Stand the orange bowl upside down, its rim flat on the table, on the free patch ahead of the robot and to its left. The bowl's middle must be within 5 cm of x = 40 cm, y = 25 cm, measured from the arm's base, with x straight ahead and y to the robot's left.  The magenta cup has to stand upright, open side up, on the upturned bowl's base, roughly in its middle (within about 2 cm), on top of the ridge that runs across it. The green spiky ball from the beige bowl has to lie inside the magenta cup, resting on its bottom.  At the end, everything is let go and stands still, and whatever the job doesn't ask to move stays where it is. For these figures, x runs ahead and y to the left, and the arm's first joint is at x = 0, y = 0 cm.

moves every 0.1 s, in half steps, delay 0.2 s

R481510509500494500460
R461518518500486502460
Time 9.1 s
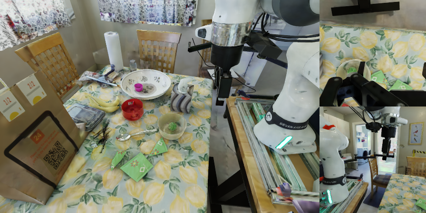C542 R546576344508600495480497402088e655475348

R436530528500478502460
R419536539500472502468
R415536541500472500477
R409538544502470500486
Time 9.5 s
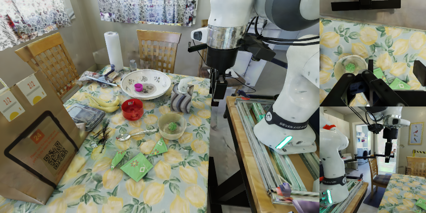C542 R541580346507600496488497401055e649473349

R405538546502470500500
R401540546502468502500
R421530539502476500500
R421530539502474500500
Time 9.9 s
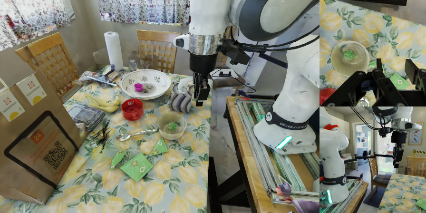C542 R529585351506600497502497400041e635469350

R415532543502472502500
R407534546502470504500
R423528539502476502500
R421530541502476502500
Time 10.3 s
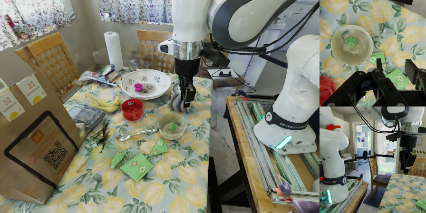C542 R519590355505600497514497401041e622467352

R417532543502472502500
R407536548502470504500
R423530541502476502500
R421532543504474502500
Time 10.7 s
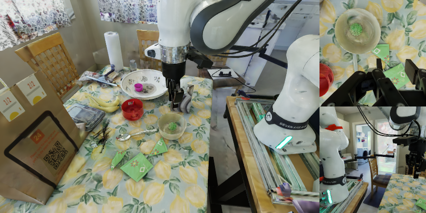C542 R510595360504600498526497403041e610468353

R415534545504472502500
R407536548504470504500
R423528541502476504500
R421532545502476504500
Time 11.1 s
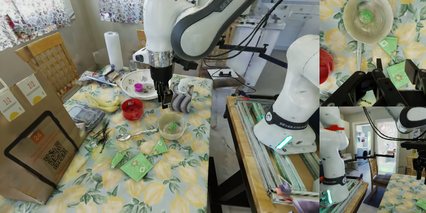C542 R500599364503600498538497407041e598470354

R419536547502474504500
R411540551502472504500
R425532541502478504500
R427540546500480504500
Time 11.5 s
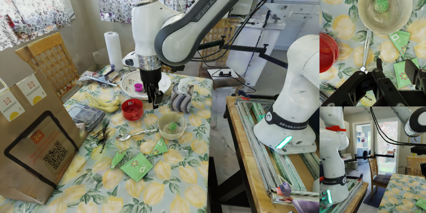C542 R491604369502600500548498412041e588474355

R429546550500480504500
R426554556500480504500
R439544546500484504500
R445552547498488504500
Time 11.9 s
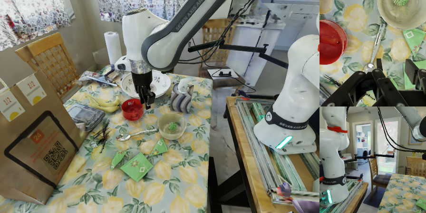C542 R483611375502600500557499418041e578479357

R451554549498490504500
R453556551498492504500
R457550545498492504500
R463546540498494504500
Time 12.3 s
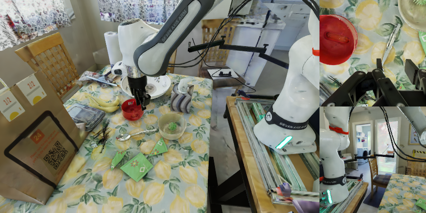C542 R478619382502600501561500420041e570484360

R468538532498496504500
R472530526
R475522522
R477516521496498506500
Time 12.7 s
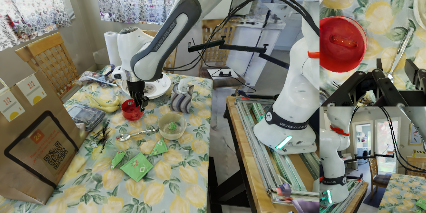C542 R476626387502600501562500422041e565489362

R477514519496498506500
R479512517
R479512517
R479514515
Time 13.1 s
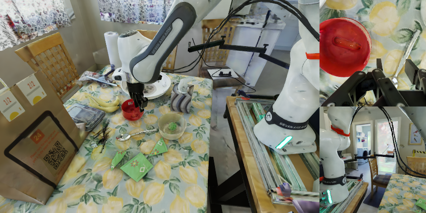C542 R475629389502600501562500422041e563491363

R479510511
R482506507
R482500505
R482498503
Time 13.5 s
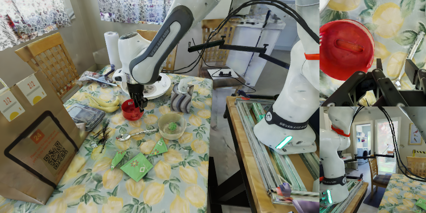C542 R474631391502600501562500422041e562492364

R484496503
R484496503
R488498501
R492500502
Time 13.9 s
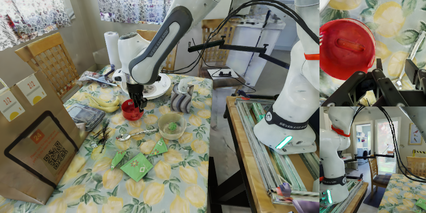C542 R473631391501600500562500422041e562493364

R496502500
hold
hold
hold
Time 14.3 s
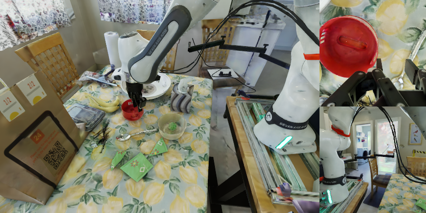C542 R472631391500600500563500422041e562493365

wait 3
R501500510500494500500
R501502522500486500500
R502510538502476500500
R503516552502468498500
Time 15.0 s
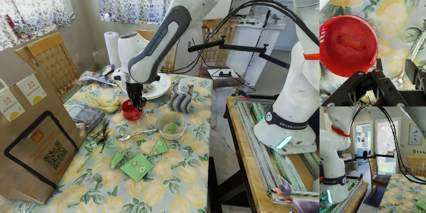C542 R472631392500600499565500424041e561493366

R503544548502470498500
R502560538502476498500
R499560524502484498500
R497558512502488498500
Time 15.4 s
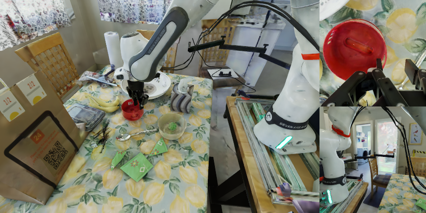C542 R473633398499600499573500432041e561495368

R494550506504492498500
R494542504504494500500
R496530506
R498526506
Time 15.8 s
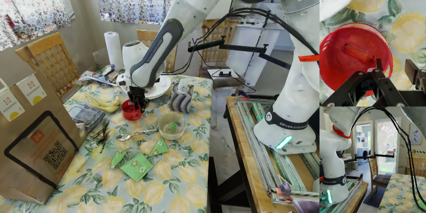C542 R473643399500600498576499435041e557500371

R500520508
R500520506
R500520506
R500520506
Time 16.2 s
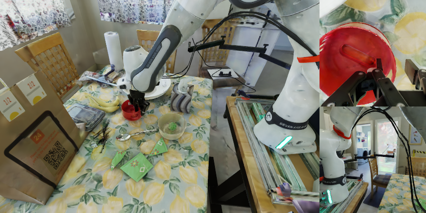C542 R473647399499600498577500436041e555503372

R500520506
R500516506
R500510506
R500504506
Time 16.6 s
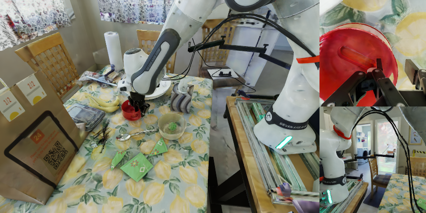C542 R473649399499600498577500436041e554504372

R500502506
R500500506
R500500506
hold
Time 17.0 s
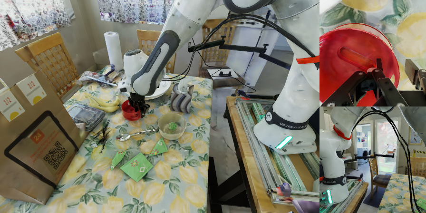C542 R472650400499600499577500437041e554505372

R502502502500502498460
R502502500500502498460
R502500498500502498462
R500500498500502498471
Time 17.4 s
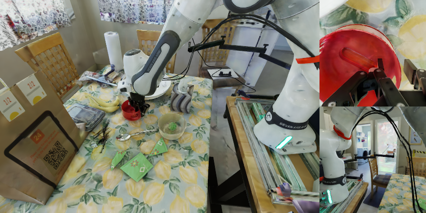C542 R472650400499600500578500438033e554505373

R500498498500502498481
R502498498500502498490
R502498498500502498491
R502498498500500498491
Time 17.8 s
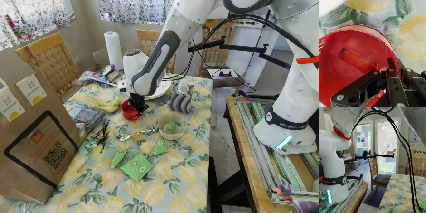C542 R472650400500600500578500437008e554505373

R502498498500500498491
hold
hold
hold
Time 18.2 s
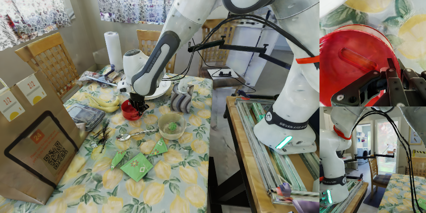C542 R472650400500600500577500437008e554505373

hold
hold
hold
hold
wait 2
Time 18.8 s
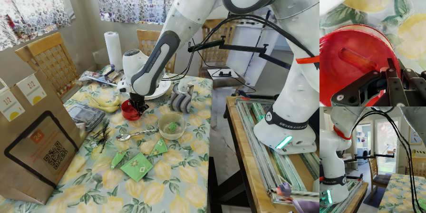C542 R472650400500600500577500437008e554505372

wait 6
R500478496
R500458492
R504428472496502496491
R511404457493502492491
R522404435489504483491
R531416420483506479491
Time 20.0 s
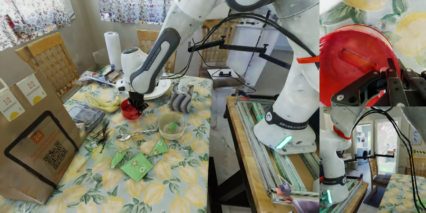C542 R472644398503600499577497436008e555502371

R536432410481506477491
R526458429483506485491
R525466427481506485491
R527468422479508481491
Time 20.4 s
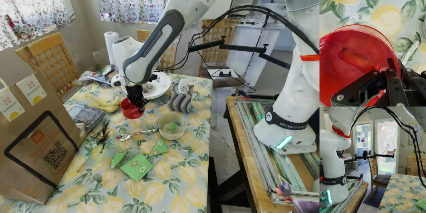C542 R477633388515599494575485435008e559497368

R530464410477508477491
R519468427481508483491
R517466423479508485491
R521464417477508483491
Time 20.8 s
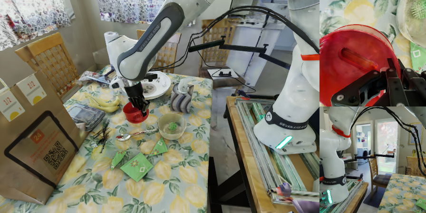C542 R482630378526595486570471435008e559496367

R526462407475510478491
R517468425479508485491
R517470421479508485491
R519472415475508482491
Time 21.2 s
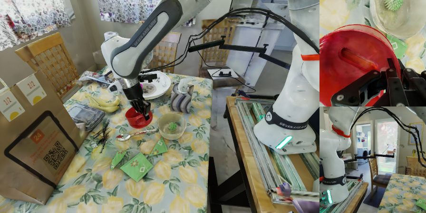C542 R486626367536591477564458436008e559496366

R524472403471510478491
R513480423477508485491
R511484421477508485491
R515488415473510484491
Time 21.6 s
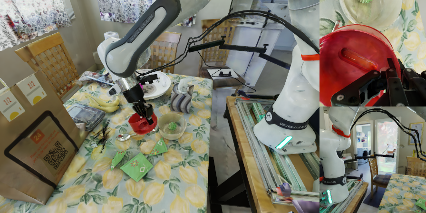C542 R491621357545584469558446438008e559496365

R520486401469512480491
R511492423475510486491
R511492421473510486491
R511490415471512484491
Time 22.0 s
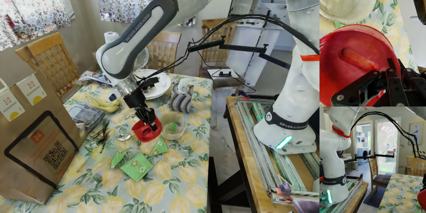C542 R496620346551576460550436442008e558497365

R518488403467514482491
R509492424473512486491
R511494423471512486491
R513492417467514486491
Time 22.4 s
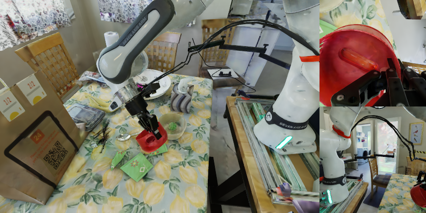C542 R500619335556567451542426448008e556499365

R518492403463516484491
R511492425471514488491
R515494421471514486491
R519490415469514486491
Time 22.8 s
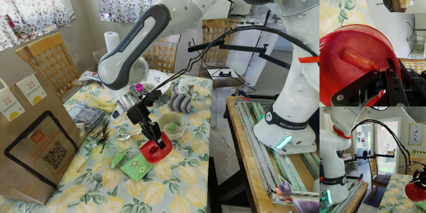C542 R504619324559556442534417455008e554502365

R526488403465516484491
R519490425471514488491
R521490423471514486491
R521488417467516486491
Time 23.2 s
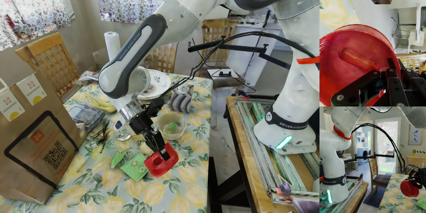C542 R508619313560544434526410464008e552505365

R524486407463518484491
R517488427469514488491
R519490425469514488491
R519488421467516488491
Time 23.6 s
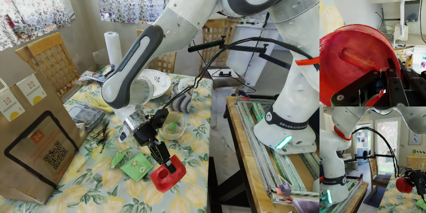C542 R512619302561532427516405473008e550509366

R521486413463516486491
R519504421465516488491
R514518435469514490491
R507526448474514494491
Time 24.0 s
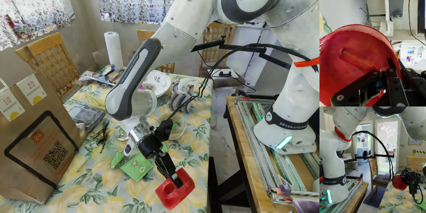C542 R516619291560518422508402483008e547514366

R496518464480514497491
R484518473484512501491
R477518481488512505491
R475518482488512505491
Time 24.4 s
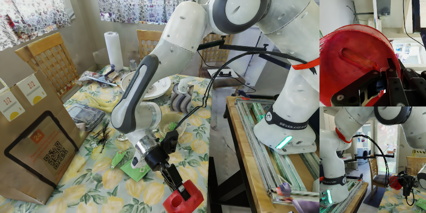C542 R521624286559510420502401489008e544520366

R475516482490510505491
R477518485490510505491
R477518485492510505491
R479520487492510505491
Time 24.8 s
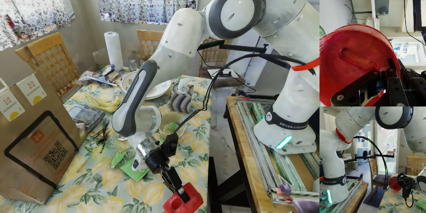C542 R520627286559508420501400491008e543523367

R481520487492510507491
R481516487494508508491
R481512489494508508491
R481512489494508508491
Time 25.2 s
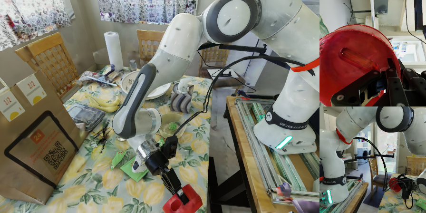C542 R520629285558507419501400492008e543526367

R481512489494508508491
R481512489494508508491
R481512489494508508491
R483512489496508506491
R485512491496508506491
R490512493498506504491
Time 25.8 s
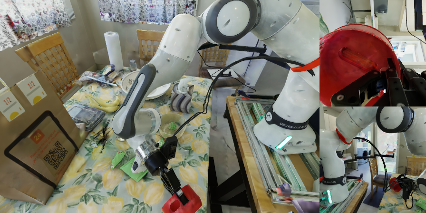C542 R519628285558507419502400494008e543526367

R492512496500506504491
R494512498
R496512498
R496512498
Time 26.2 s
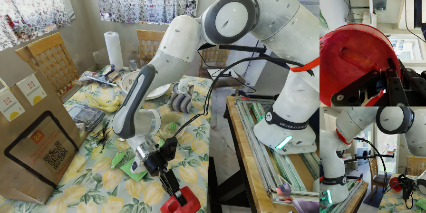C542 R518628284556505417503400496008e543527368

R496512498
R498512498
R498512498
R498512498
R498512498
R498512498
R498512498
R496518502
R496524508
R491530511504502502514
R489534517504502502505
R487538521504500502511
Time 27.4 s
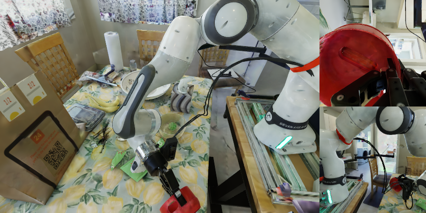C542 R518629284556505417503400496009e542528368

R493534524
R497540524506498500511
R503538522506496500506
R507540522508496500511
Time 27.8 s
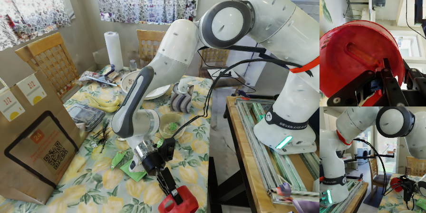C542 R514630285554504416504400497022e542530369

R509538523508494500506
R508534527508494500511
R506530528508494500506
R506528532510494503500
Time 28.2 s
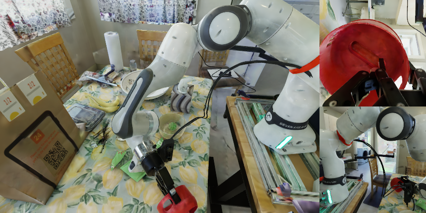C542 R513632285553503415503400498036e542533369

R504522532510494503500
R504520536510494501500
R504520540510494501500
R503520542508492500500
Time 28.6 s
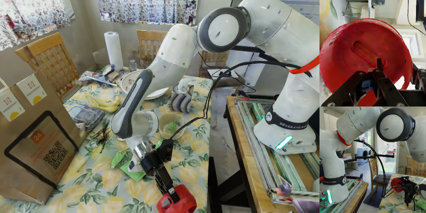C542 R512633286553504415504400498040e541533370

R503520544508492500500
R503518544508492498500
R503518546508492498500
R503520546510492499500
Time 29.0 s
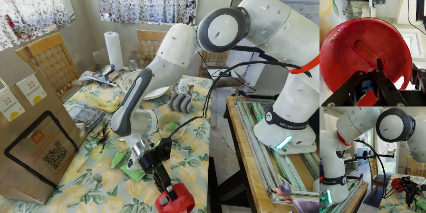C542 R511633288552504415504400498040e541534370

R503520548510492499500
R503520548510492499500
R503522548510492499500
R503524546510492497500
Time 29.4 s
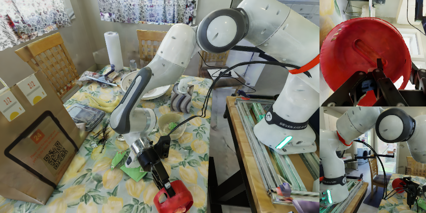C542 R509632290552504415505400499040e542534371

R503526546510492497500
R503528546512492497500
R501530546512492497500
R501534546512490497500
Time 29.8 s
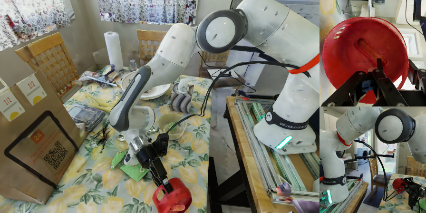C542 R508632293552503415505400500040e542535372

R501536544512490497500
R503540542514492497500
R504542540514492497500
R506544540514492497500
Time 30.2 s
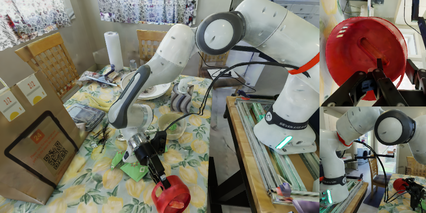C542 R506632296552502415505400501040e542537373

R506546540514492497500
R506548536516492497500
R506550534516492497500
R508552533516490497500
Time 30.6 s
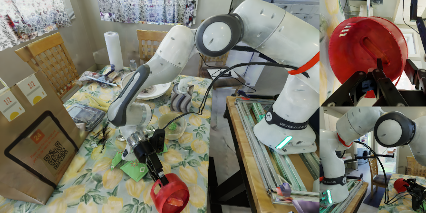C542 R504632299552501414505400501040e542538374

R510554533516490499500
R510556531516490499500
R510558531516490499500
R514556527516490497500
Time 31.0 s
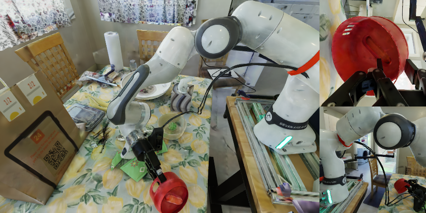C542 R503632301552501415505400502040e542540374

R517556521518492497500
R519554517518490497500
R521554515518490499500
R521554513518490499500
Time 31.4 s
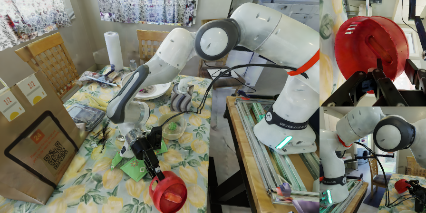C542 R502633302552501414504400502040e542542375

R523554513518490499500
R523552513518490499500
R523552513518490499500
R523552511518490499500
R523552511518490499500
R523552511518490499500
R523552511518490499500
R523552511516490499500
R523552511516490499500
R523552511516490499500
R500500500500500500500
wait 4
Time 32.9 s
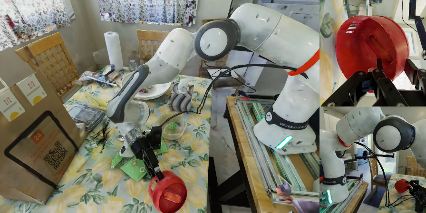C542 R501633302551501414505400502040e542542375

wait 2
R506506500504498498500
R510514503506496498500
R514520505508494498500
R516526505512494497500
R515526509512492497500
R515528511512492497500
R513530515512492499500
R511530519514492499500
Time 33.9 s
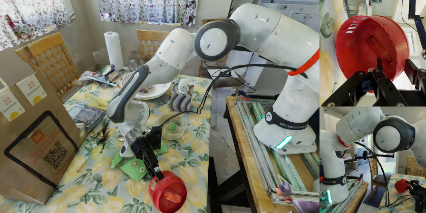C542 R501633303551500414504400502040e542542375

R511532521514492499500
R509534523514492499500
R509534523514490499500
R509536523514490497500
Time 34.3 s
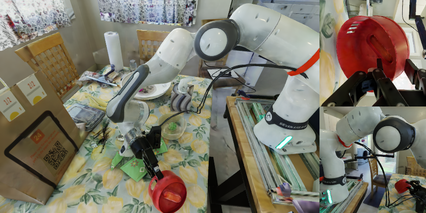C542 R501633303551501414504400501040e542542375

R509536523514490497500
R511536521512490497500
R511530517510490497500
R505512514508492497500
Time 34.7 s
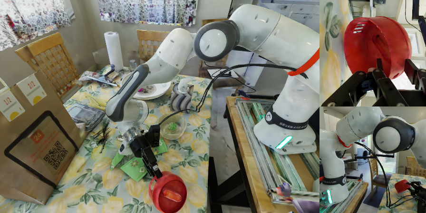C542 R500637306552505415505400497040e542543375

R501500512506492496500
R503496512506492498500
R503494512504492498500
R505494510504492496500
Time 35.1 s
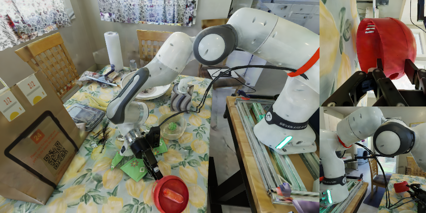C542 R500639306553506415504400495040e541545375

R505494510504492496500
R507492510504492496500
R507492508502494498500
R508490506500494498500
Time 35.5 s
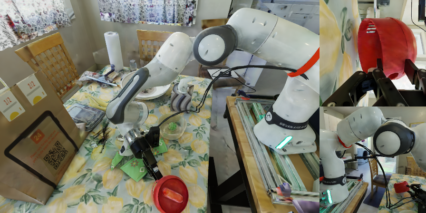C542 R500640306554508416504400494040e541546375

R506488504
R504488504
R502490502
R500492502
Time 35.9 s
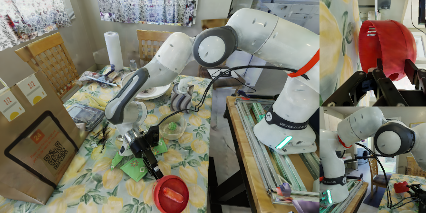C542 R501639307556508417504400493040e541546374

R500494500
R500496500
hold
hold
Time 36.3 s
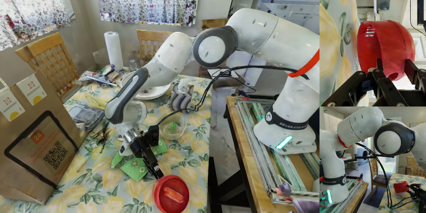C542 R501638307556507418504400494040e541545374

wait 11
R504500496502502500500
R506504492
R507504488506502504515
R507506486510502507515
R507508482517502511528
R509510477521502515519
R509520479527500520532
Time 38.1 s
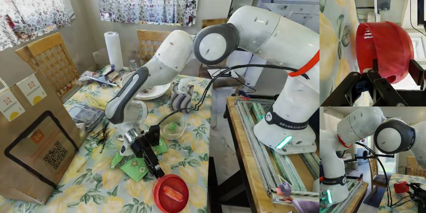C542 R502638307556509418504400491055e541542373

R509528481529498522526
R509534489531498524517
R510540499532496526508
R507540510530496526500
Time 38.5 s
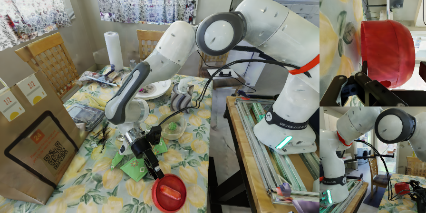C542 R502640303554523419510403479088e542534371

R503536518528496526500
R494528528525496522500
R488522533521496519500
R482514537513496515500
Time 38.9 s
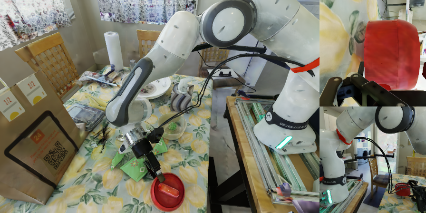C542 R502644304551538423518407467088e543527368

R482512535509496513500
R482510531505496510500
R478504531509494513500
R474494532513494515500
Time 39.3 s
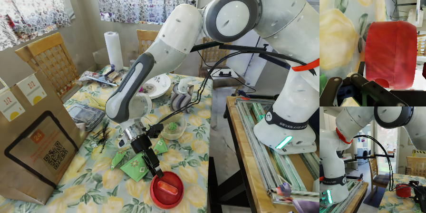C542 R500644309550543425520410462088e544523368

R476494525511494515500
R481500515509496513500
R490508507505496508500
R496516504506496506500
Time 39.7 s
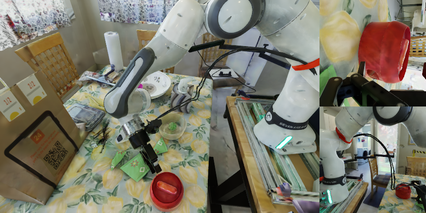C542 R498641313549547427524412459088e544521368

R498518502506496506500
R498518502506496506500
R496516500504498506500
R498510500
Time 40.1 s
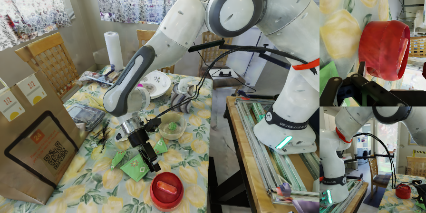C542 R497642313549549427525413458088e545520367

R498506500
hold
hold
hold
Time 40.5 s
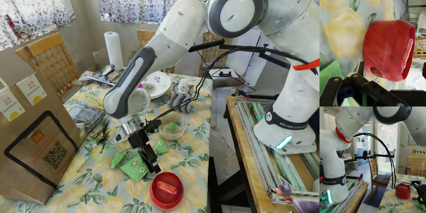C542 R497644313548550428527414458088e544520367

hold
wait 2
R498484502506504500500
R494468506512508503500
R491442513524516503500
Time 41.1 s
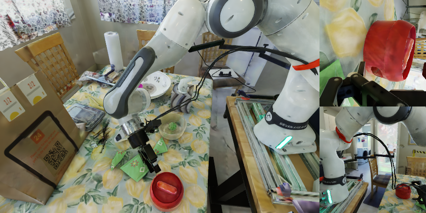C542 R497644314548551429528414457088e545519366

R489418517532522504500
R492406526540528504500
R500400532544532505500
R513412547546536505500
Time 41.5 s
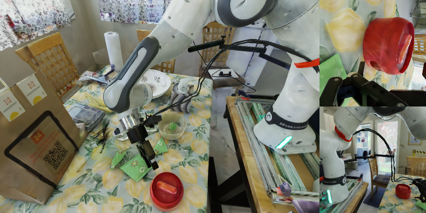C542 R494637317541561433528421445088e550509365

R526426558546536507500
R540448571542536507472
R547466579540534504472
R544480567532528502476
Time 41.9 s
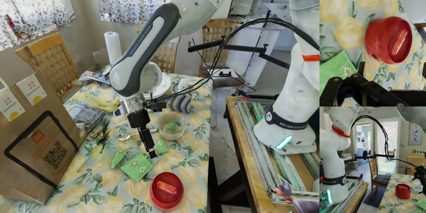C542 R494626326528578444522438425084e561493360

R546490571530526502486
R543496575532524502495
R542498573530524502500
R543498577532524502500
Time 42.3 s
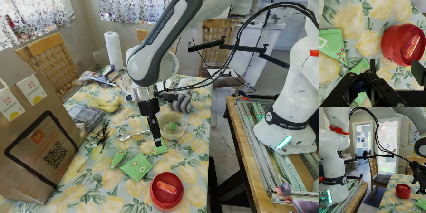C542 R499624336520585452515449415059e570484358

R543498579532524504500
R539498575530524504500
R539500575530524504500
R539502577532524504500
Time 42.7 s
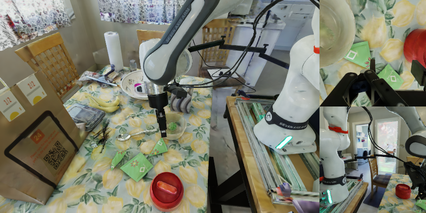C542 R505625351512593466506465407059e578479358

R538502572530524504500
R537504574530524504500
R534504570528524504500
R530504564526522504500
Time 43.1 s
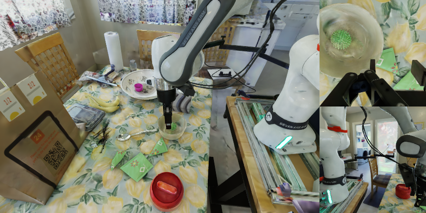C542 R511627363506598479497480402059e583476357

R523502548522518503500
R518500539518516503500
R512500531514514503500
R510500527512514503500
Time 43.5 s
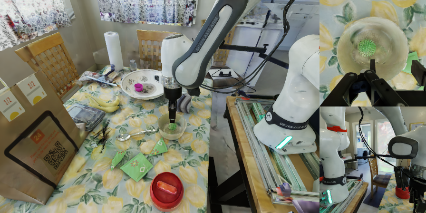C542 R515628373503600491490491401059e585475358

R507500524510512501500
R505500520510512501500
R503498518508510500500
R503498516508510502500
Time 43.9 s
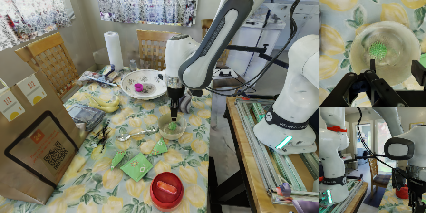C542 R517629377502600496487496401059e586475358

R503498516508510502500
R501498514508510502500
R500498508504508500500
R498496504502506500500
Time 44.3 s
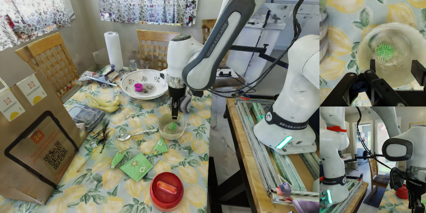C542 R518629380501600500484500401059e586474358

R496496502
R494496502
R494496502
R494496502
R494496502
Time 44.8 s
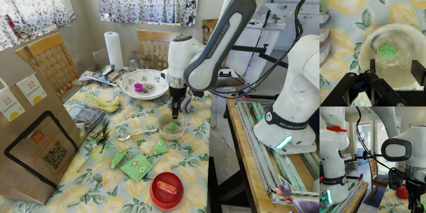C542 R519629380501600500484500401059e586474358

R496498502
hold
hold
hold
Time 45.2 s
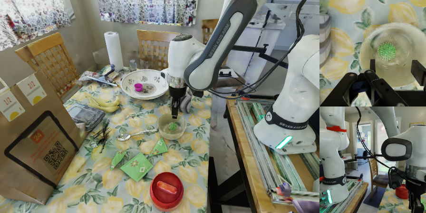C542 R518629380500600500482501402059e587474358

R494520500
R490538497
R488568497
R486592495
R484592493
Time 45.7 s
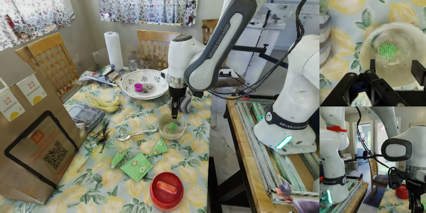C542 R518630381500600501482501402059e584476358

R486592497
R486584501
R488574503
R490566503
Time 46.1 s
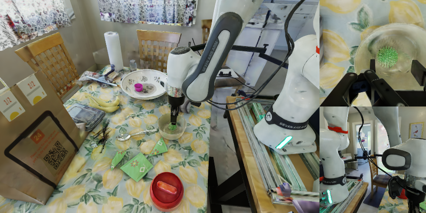C542 R518641379501600502481502402059e575480359

R490550503
R492542502
R492538502
R494538500
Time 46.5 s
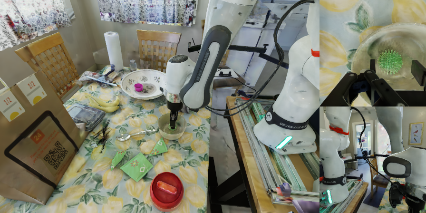C542 R517647380501600502481502402059e570485360

R494538500
R496540500
R496540500
R496536500
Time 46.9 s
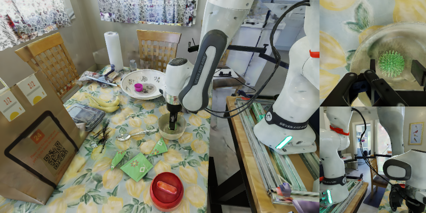C542 R517650380501600502481502402059e567487361

R494530500
R494524498
R494520498
R496518498
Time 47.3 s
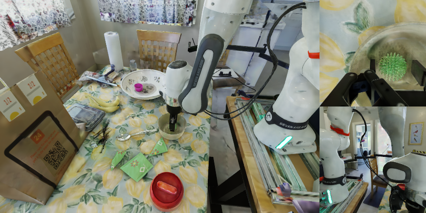C542 R517652380501600502481502402059e566488361

R498518498
R498516500
R498512502498498500460
R498506500500500500460
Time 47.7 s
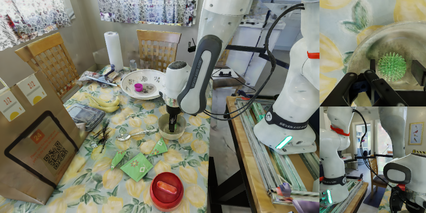C542 R517653380501600501481501402059e565489362

R500502500500500500460
R500500500500500500460
R500500500500500500463
R500498502500500500468
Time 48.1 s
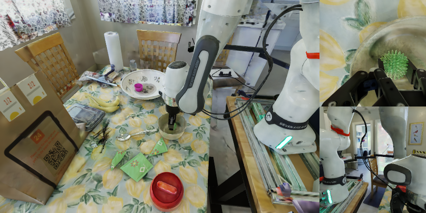C542 R516654381500600501481501402032e564490363

R500496502500500500468
R500496502500500500468
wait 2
R500474500
R500450500
R500410500
R506372498
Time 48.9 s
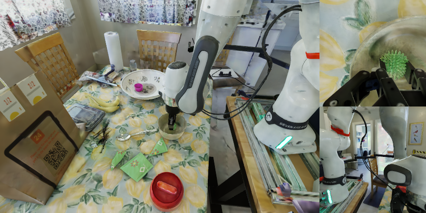C542 R515653381499600501481501402033e566488363

R503346510500502498490
R501332520500504498490
R494368538502510500490
R487408551502514500490
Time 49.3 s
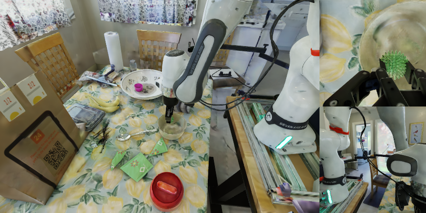C542 R510637385498600501481500402032e574482361

R480448561502516500490
R485476545502512496490
R479490551502512496490
R468496558500514496490
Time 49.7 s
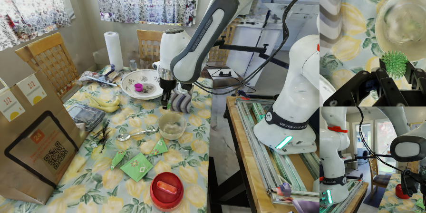C542 R506626393494600502476500403032e582477361

R460500572500516496490
R466502558500514496490
R462504560500514496490
R460504562500514498490
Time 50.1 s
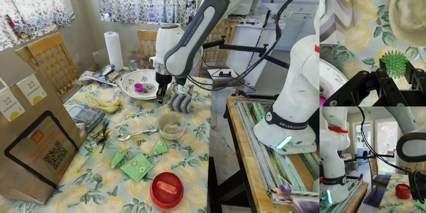C542 R500625403493600504471501404032e579479363

R452502569500514498490
R464502556500512498490
R462502558500512498490
R458504562498512498490
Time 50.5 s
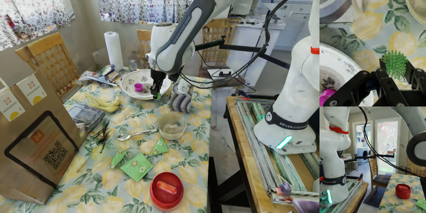C542 R494625412491599505465502406032e574483366

R452504569498514498490
R460502556498510498490
R458504560500510498490
R456506561500512498490
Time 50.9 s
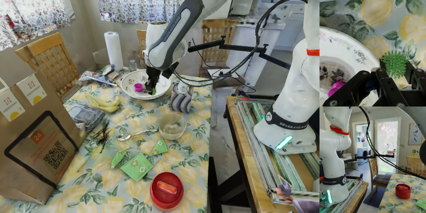C542 R487626422489599506460501408032e570487370

R450506569500512500490
R460504556498512498490
R458506560498512498490
R452506563498512498490
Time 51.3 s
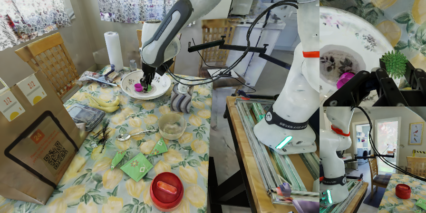C542 R481626431487599508456501410032e565492373

R446506571500514500490
R456504555500512500490
R454506557500514500490
R452506557500514498490
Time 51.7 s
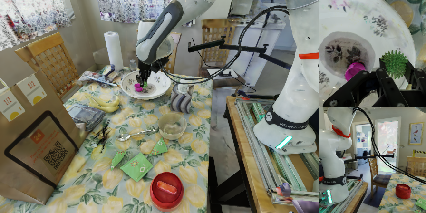C542 R474627441486599509452501412032e561498377

R448504561498516498490
R453504555498514498490
R459504550500514498490
R465504540500512498490
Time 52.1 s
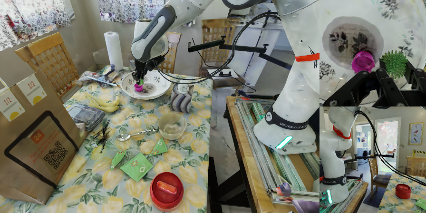C542 R469629448485598509448500414032e558503381

R470502532500510498490
R474498524498510498490
R479496521498508496490
R483494517498508496490
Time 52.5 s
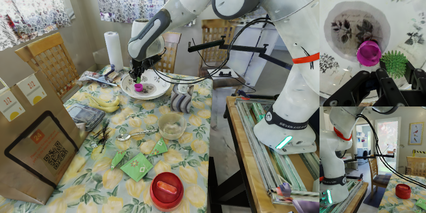C542 R464630456483598510445500417032e556510384

R485494515500508496490
R485494513500508496490
R487496513500508496490
R491494509498508496490
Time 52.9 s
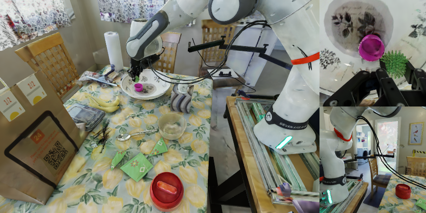C542 R461630459483598511444499417032e555513386

R494494506498506496490
R498492500498506494490
R498492498498504494490
R498492496498504494490
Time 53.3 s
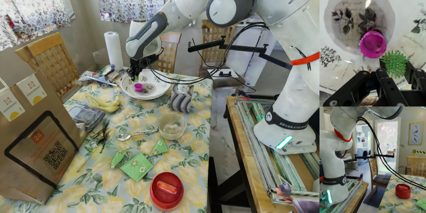C542 R460631460483598511443499418032e554515386

R500490496500504494490
R500492498500504496490
R502494498
R502498496
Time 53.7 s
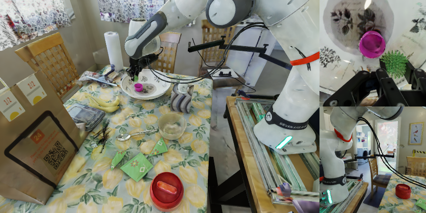C542 R460630460484598510442498419032e554515386

hold
hold
hold
R504500502
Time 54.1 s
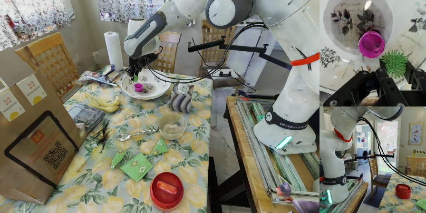C542 R460630459485598510441499419032e554515386

R504500502
hold
hold
hold
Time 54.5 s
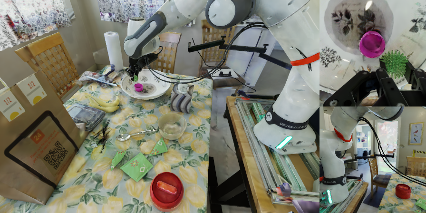C542 R460630460485598511441500419032e554515386

R507514514
R512528531
R515546541
R511554545
R503552542
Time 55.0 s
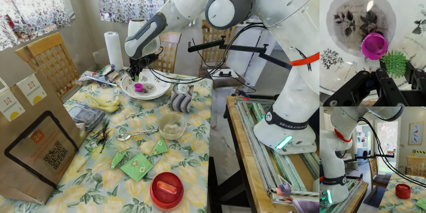C542 R462632462486599511440500420032e553517387

R494546536502496504490
R484530525502494506490
R481524519502494508490
R479520513502494508490
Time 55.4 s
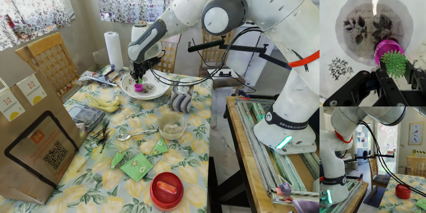C542 R466640466489599511439502421032e553521389

R479520511502494508490
R479520511502494508490
R481520511502494508490
R481520511500494508490
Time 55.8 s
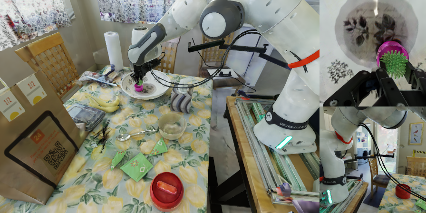C542 R465643467489599511439502420032e552524390

R481518509500496508490
R481512509500496508490
R481508509499496510490
R481504509499496510490
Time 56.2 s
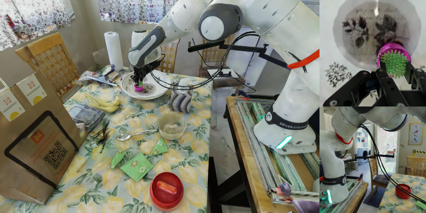C542 R465645467489599511440502420032e552526391

R482502507499496510490
R482500507500496508490
R482500507502494508490
R486500507500496508540
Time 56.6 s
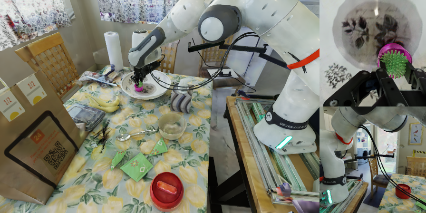C542 R465646467488599511440502420032e552527391

R492502503500496506540
R496502502500498504540
R496500498500500502537
R496500496500500500528
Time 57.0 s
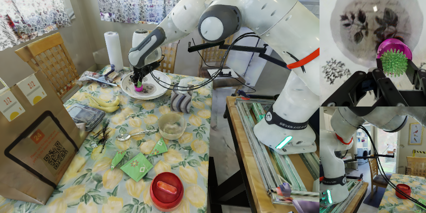C542 R464646468485598511441501419050e552527392

R498500496498500500519
R500500496500500500510
hold
hold
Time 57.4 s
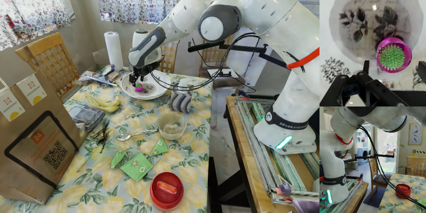C542 R463646468484598511441500419078e552528392

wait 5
R504500500
R504500502
R504500502
R504500502
hold
hold
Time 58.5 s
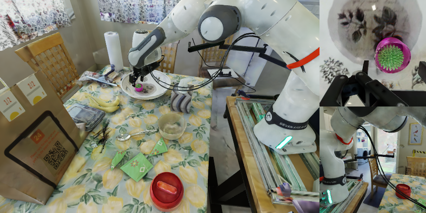C542 R463646468485598511441500419078e552528392

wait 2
R500508498
R500516498
R500522498
R500520498
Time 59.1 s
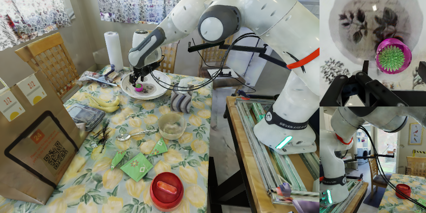C542 R463646468485598511441500419078e552528392

R498520500
R498518500
R496518500
R494520500
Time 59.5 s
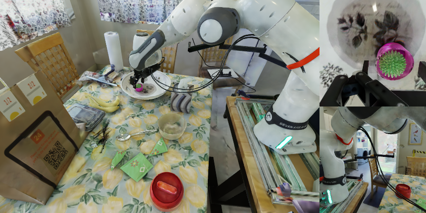C542 R464649467485598511441501419078e552529392

R494516500
R492510500
R492506502
R490502501
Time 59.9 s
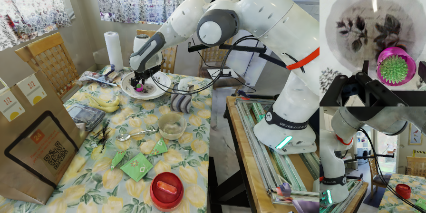C542 R465652467486598511441501419078e551530392

R490500501
R490500501
R492502502
R492502500498500502460
R496504500498500500460
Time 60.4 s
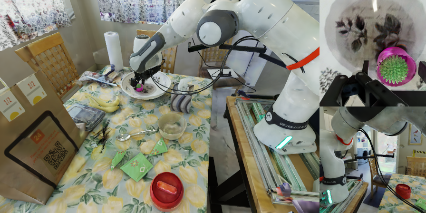C542 R464652467485598512441501419078e551531392

R498502500498502500460
R500500500498502500460
R502500500498502500460
R502500500498502500460
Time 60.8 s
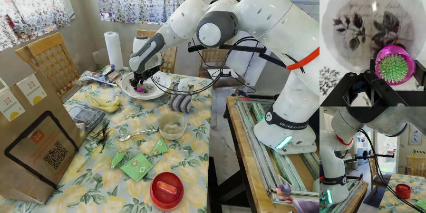C542 R463652467485598512442501419060e551531392

R502500500498502500460
hold
hold
hold
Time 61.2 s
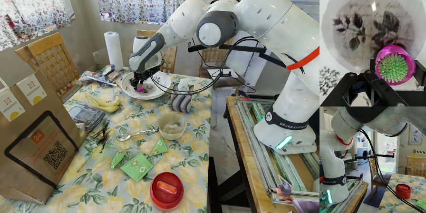C542 R463652467484598511441500419060e551531393

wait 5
R502478498
R502454498
R502414496
R506378494
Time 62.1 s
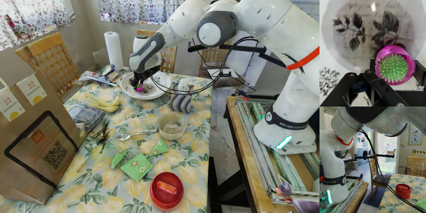C542 R463651468484598511441499419060e552530393

R516354471500494498490
R531344446500490496490
R547378417502486494490
R557414395502482492490
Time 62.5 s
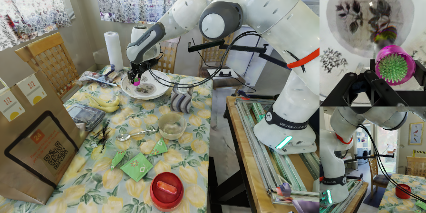C542 R460635467482598510441498419060e554522390

R565446386502478492490
R559468414504482494490
R557478419506482496490
R555482417506480498490
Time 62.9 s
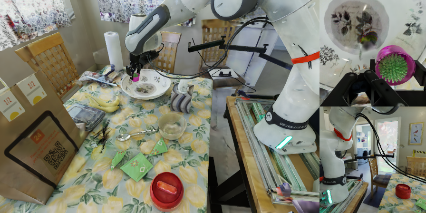C542 R462625453484598507447498415060e557508384

R554484407506478500490
R547482423506480500490
R547480419506480502490
R547478415506478502490
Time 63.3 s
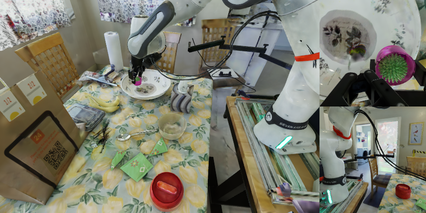C542 R466625442484599506453498412060e560502380

R550478405506476502490
R545478423506480502490
R545478421508480502490
R547478417508480502490
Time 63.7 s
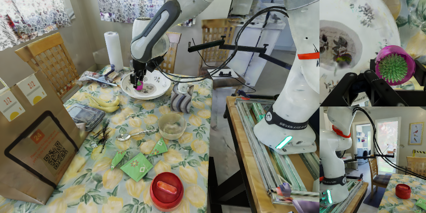C542 R469625431484599504459497409060e562496376

R548480407508478502490
R543480424506480502490
R545478423506480502490
R547478423506478502490
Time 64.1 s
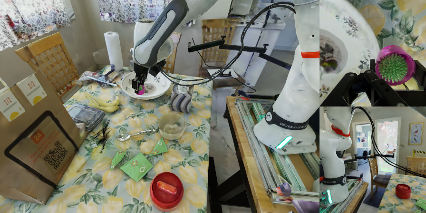C542 R472625419484599504466498406060e565491372

R549480413506478504490
R542480428506480504490
R543480424508480504490
R545480423508478504490
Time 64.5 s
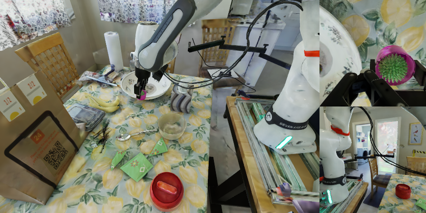C542 R475624409484599502472498404060e568488369

R547482413508478504490
R542482428506482504490
R543482426506480504490
R543482424506480504490
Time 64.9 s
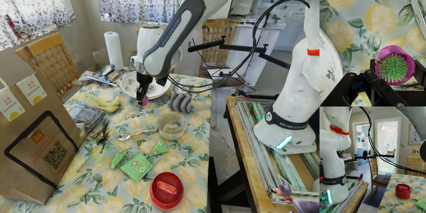C542 R478624396484599501481498402060e571485365

R545482415506478504490
R540482432506482504490
R542482428506482506490
R543482426506482506490
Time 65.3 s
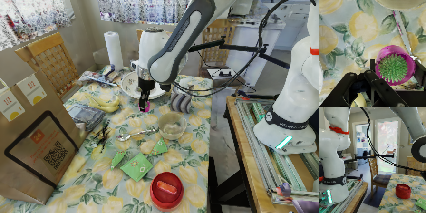C542 R481624384484599500489498401060e573482361

R545484415506480506490
R540484432506484504490
R540484428506484504490
R541484426504484506490
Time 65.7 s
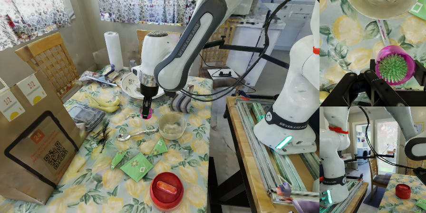C542 R484624373484599499497498400060e575480358

R543484417504482506490
R540484434504486506490
R540484432504486506490
R540484428504484506490
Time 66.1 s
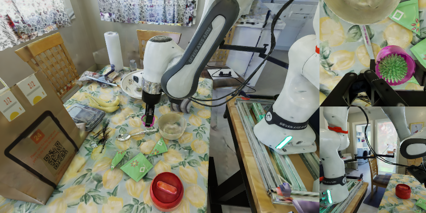C542 R487624361484599497505498400060e577479355

R543486417504482506490
R538486434504486506490
R538486432504486506490
R538486428503484508490
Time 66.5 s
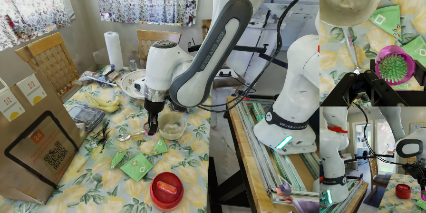C542 R490624350485599496512498401060e579478352

R541488418503482508490
R536488436504486506490
R538486434504486506490
R536486430504486506490
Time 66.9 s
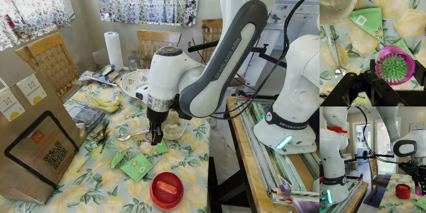C542 R493625338485599495520498402060e580477349

R539486420502484508490
R536486436502486508490
R538488434502486508490
R538488434502484506490
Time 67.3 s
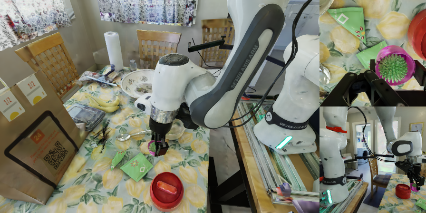C542 R496625326485599495526499404060e581477346

R536488430502484506490
R534488436500486506490
R531488448500488506490
R529488460502490506490
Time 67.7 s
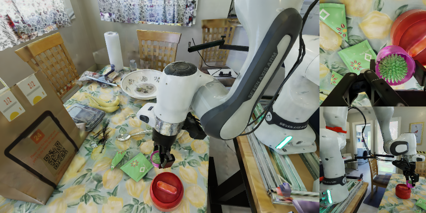C542 R499625316485599494533499406060e581477343

R526490468502492506490
R524490473502492506490
R521490479500494506490
R519490483500494506490
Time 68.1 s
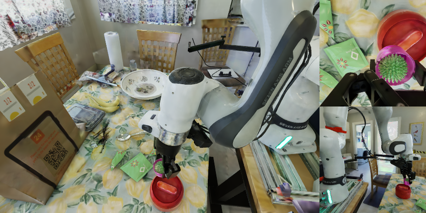C542 R501625309486599493537499407060e582477341

R517490483500494506490
R517492483500494506490
R517492481500494506490
R515492485500496506490
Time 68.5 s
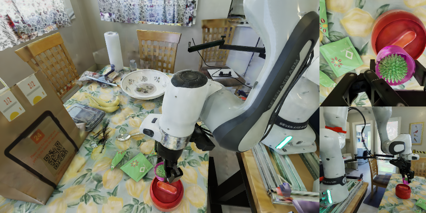C542 R502625307486599493539499408060e582477340

R515492491502496506490
R512492497502496506490
R510492499500498506490
R510492503500498506490
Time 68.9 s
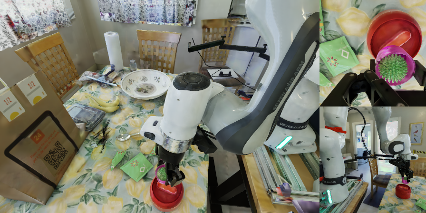C542 R503625304486599493540499408060e582477340

R510492503500498506490
R512492503
R512492505
R508492504
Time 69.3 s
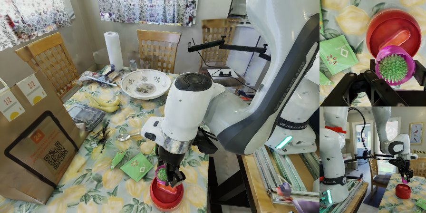C542 R503625304484598492541499409060e582477340

R504492504
R502496504
hold
hold
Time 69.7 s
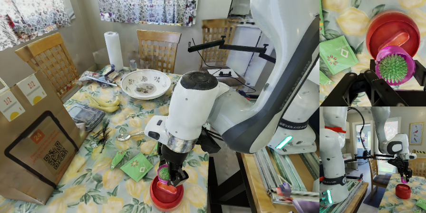C542 R504624305483598492541500409060e584476340

hold
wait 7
R501520490
R503534484
R503536484
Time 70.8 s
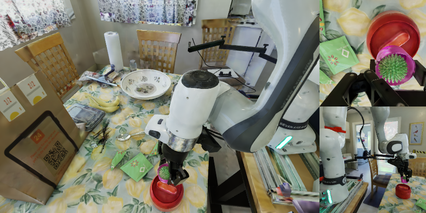C542 R504624305483598492541500409060e584476340

R503542486
R499542490
R496540494
R492536494
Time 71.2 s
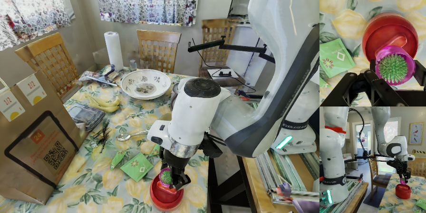C542 R506629303483598492541500409060e581478338

R490526493
R488522493
R488522495
R488524495
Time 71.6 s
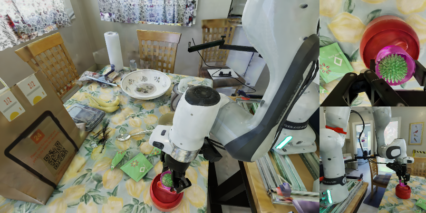C542 R507633303483598492541500409060e578480337

R488526497
R488522495
R488516495
R488512495
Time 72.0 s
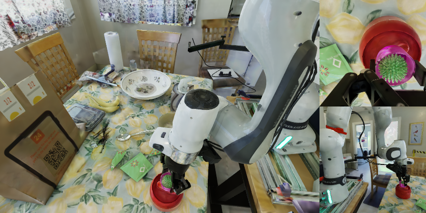C542 R507635303483598492541500409060e576481336

R490508495
R490506497
R492506498
R494504498
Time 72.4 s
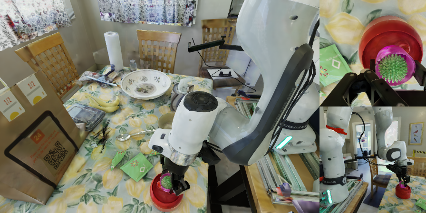C542 R506636302483598492541500409060e575482335

R496504500500500500522
R498502500500500500522
R500500500500500500522
R502498500500500500515
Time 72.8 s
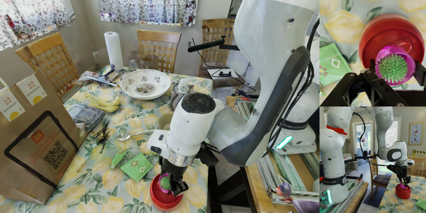C542 R505636302483598492541500409063e574483335

R502498500500500500506
hold
hold
hold
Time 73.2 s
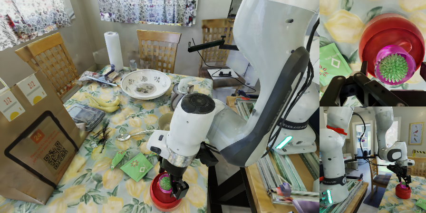C542 R505636302483598492541500409082e575482335

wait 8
R502472500
R502448500
R504408502
R510380503
R516366507
R521362509
R525402512
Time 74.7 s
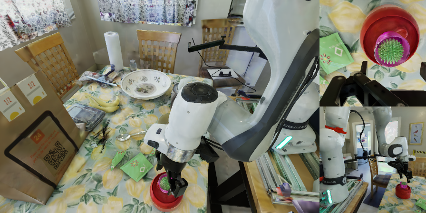C542 R502624301481598492541501409082e583477338

R525444514
R525478512500498494500
R521498511500496494500
R517504509500496494500
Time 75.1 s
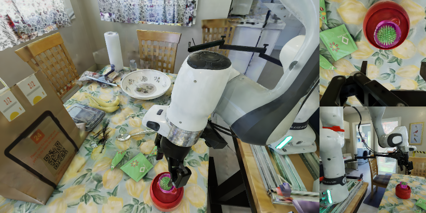C542 R503611301480598493540501408082e593472342

R516502507500496494500
R512498505
R506496502
R502494500
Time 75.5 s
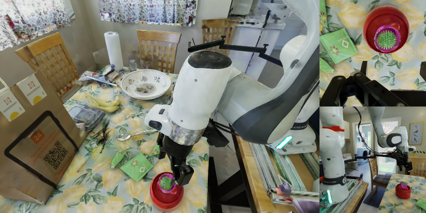C542 R505612302482598493540500409082e594472342

R502496500
hold
hold
hold
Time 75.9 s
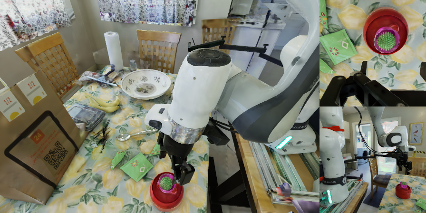C542 R505611302483598493541500409082e595471342

hold
hold
hold
hold
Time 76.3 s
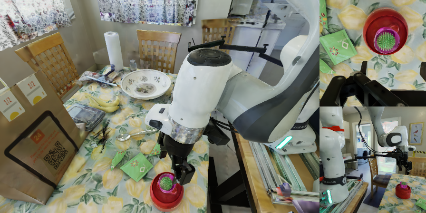C542 R506611302483598493541500409082e595471342

hold
hold
hold
hold
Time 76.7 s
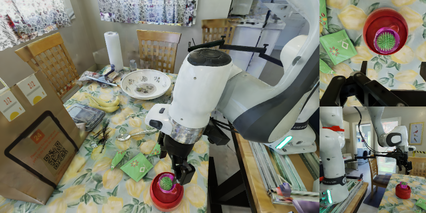C542 R506611302483598493541500409082e595471342

hold
hold
hold
hold
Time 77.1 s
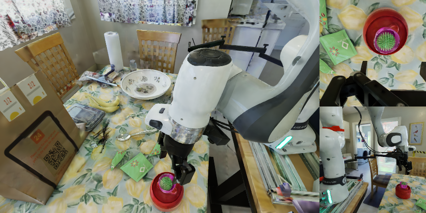C542 R506611302483598493541500409082e595471342

done
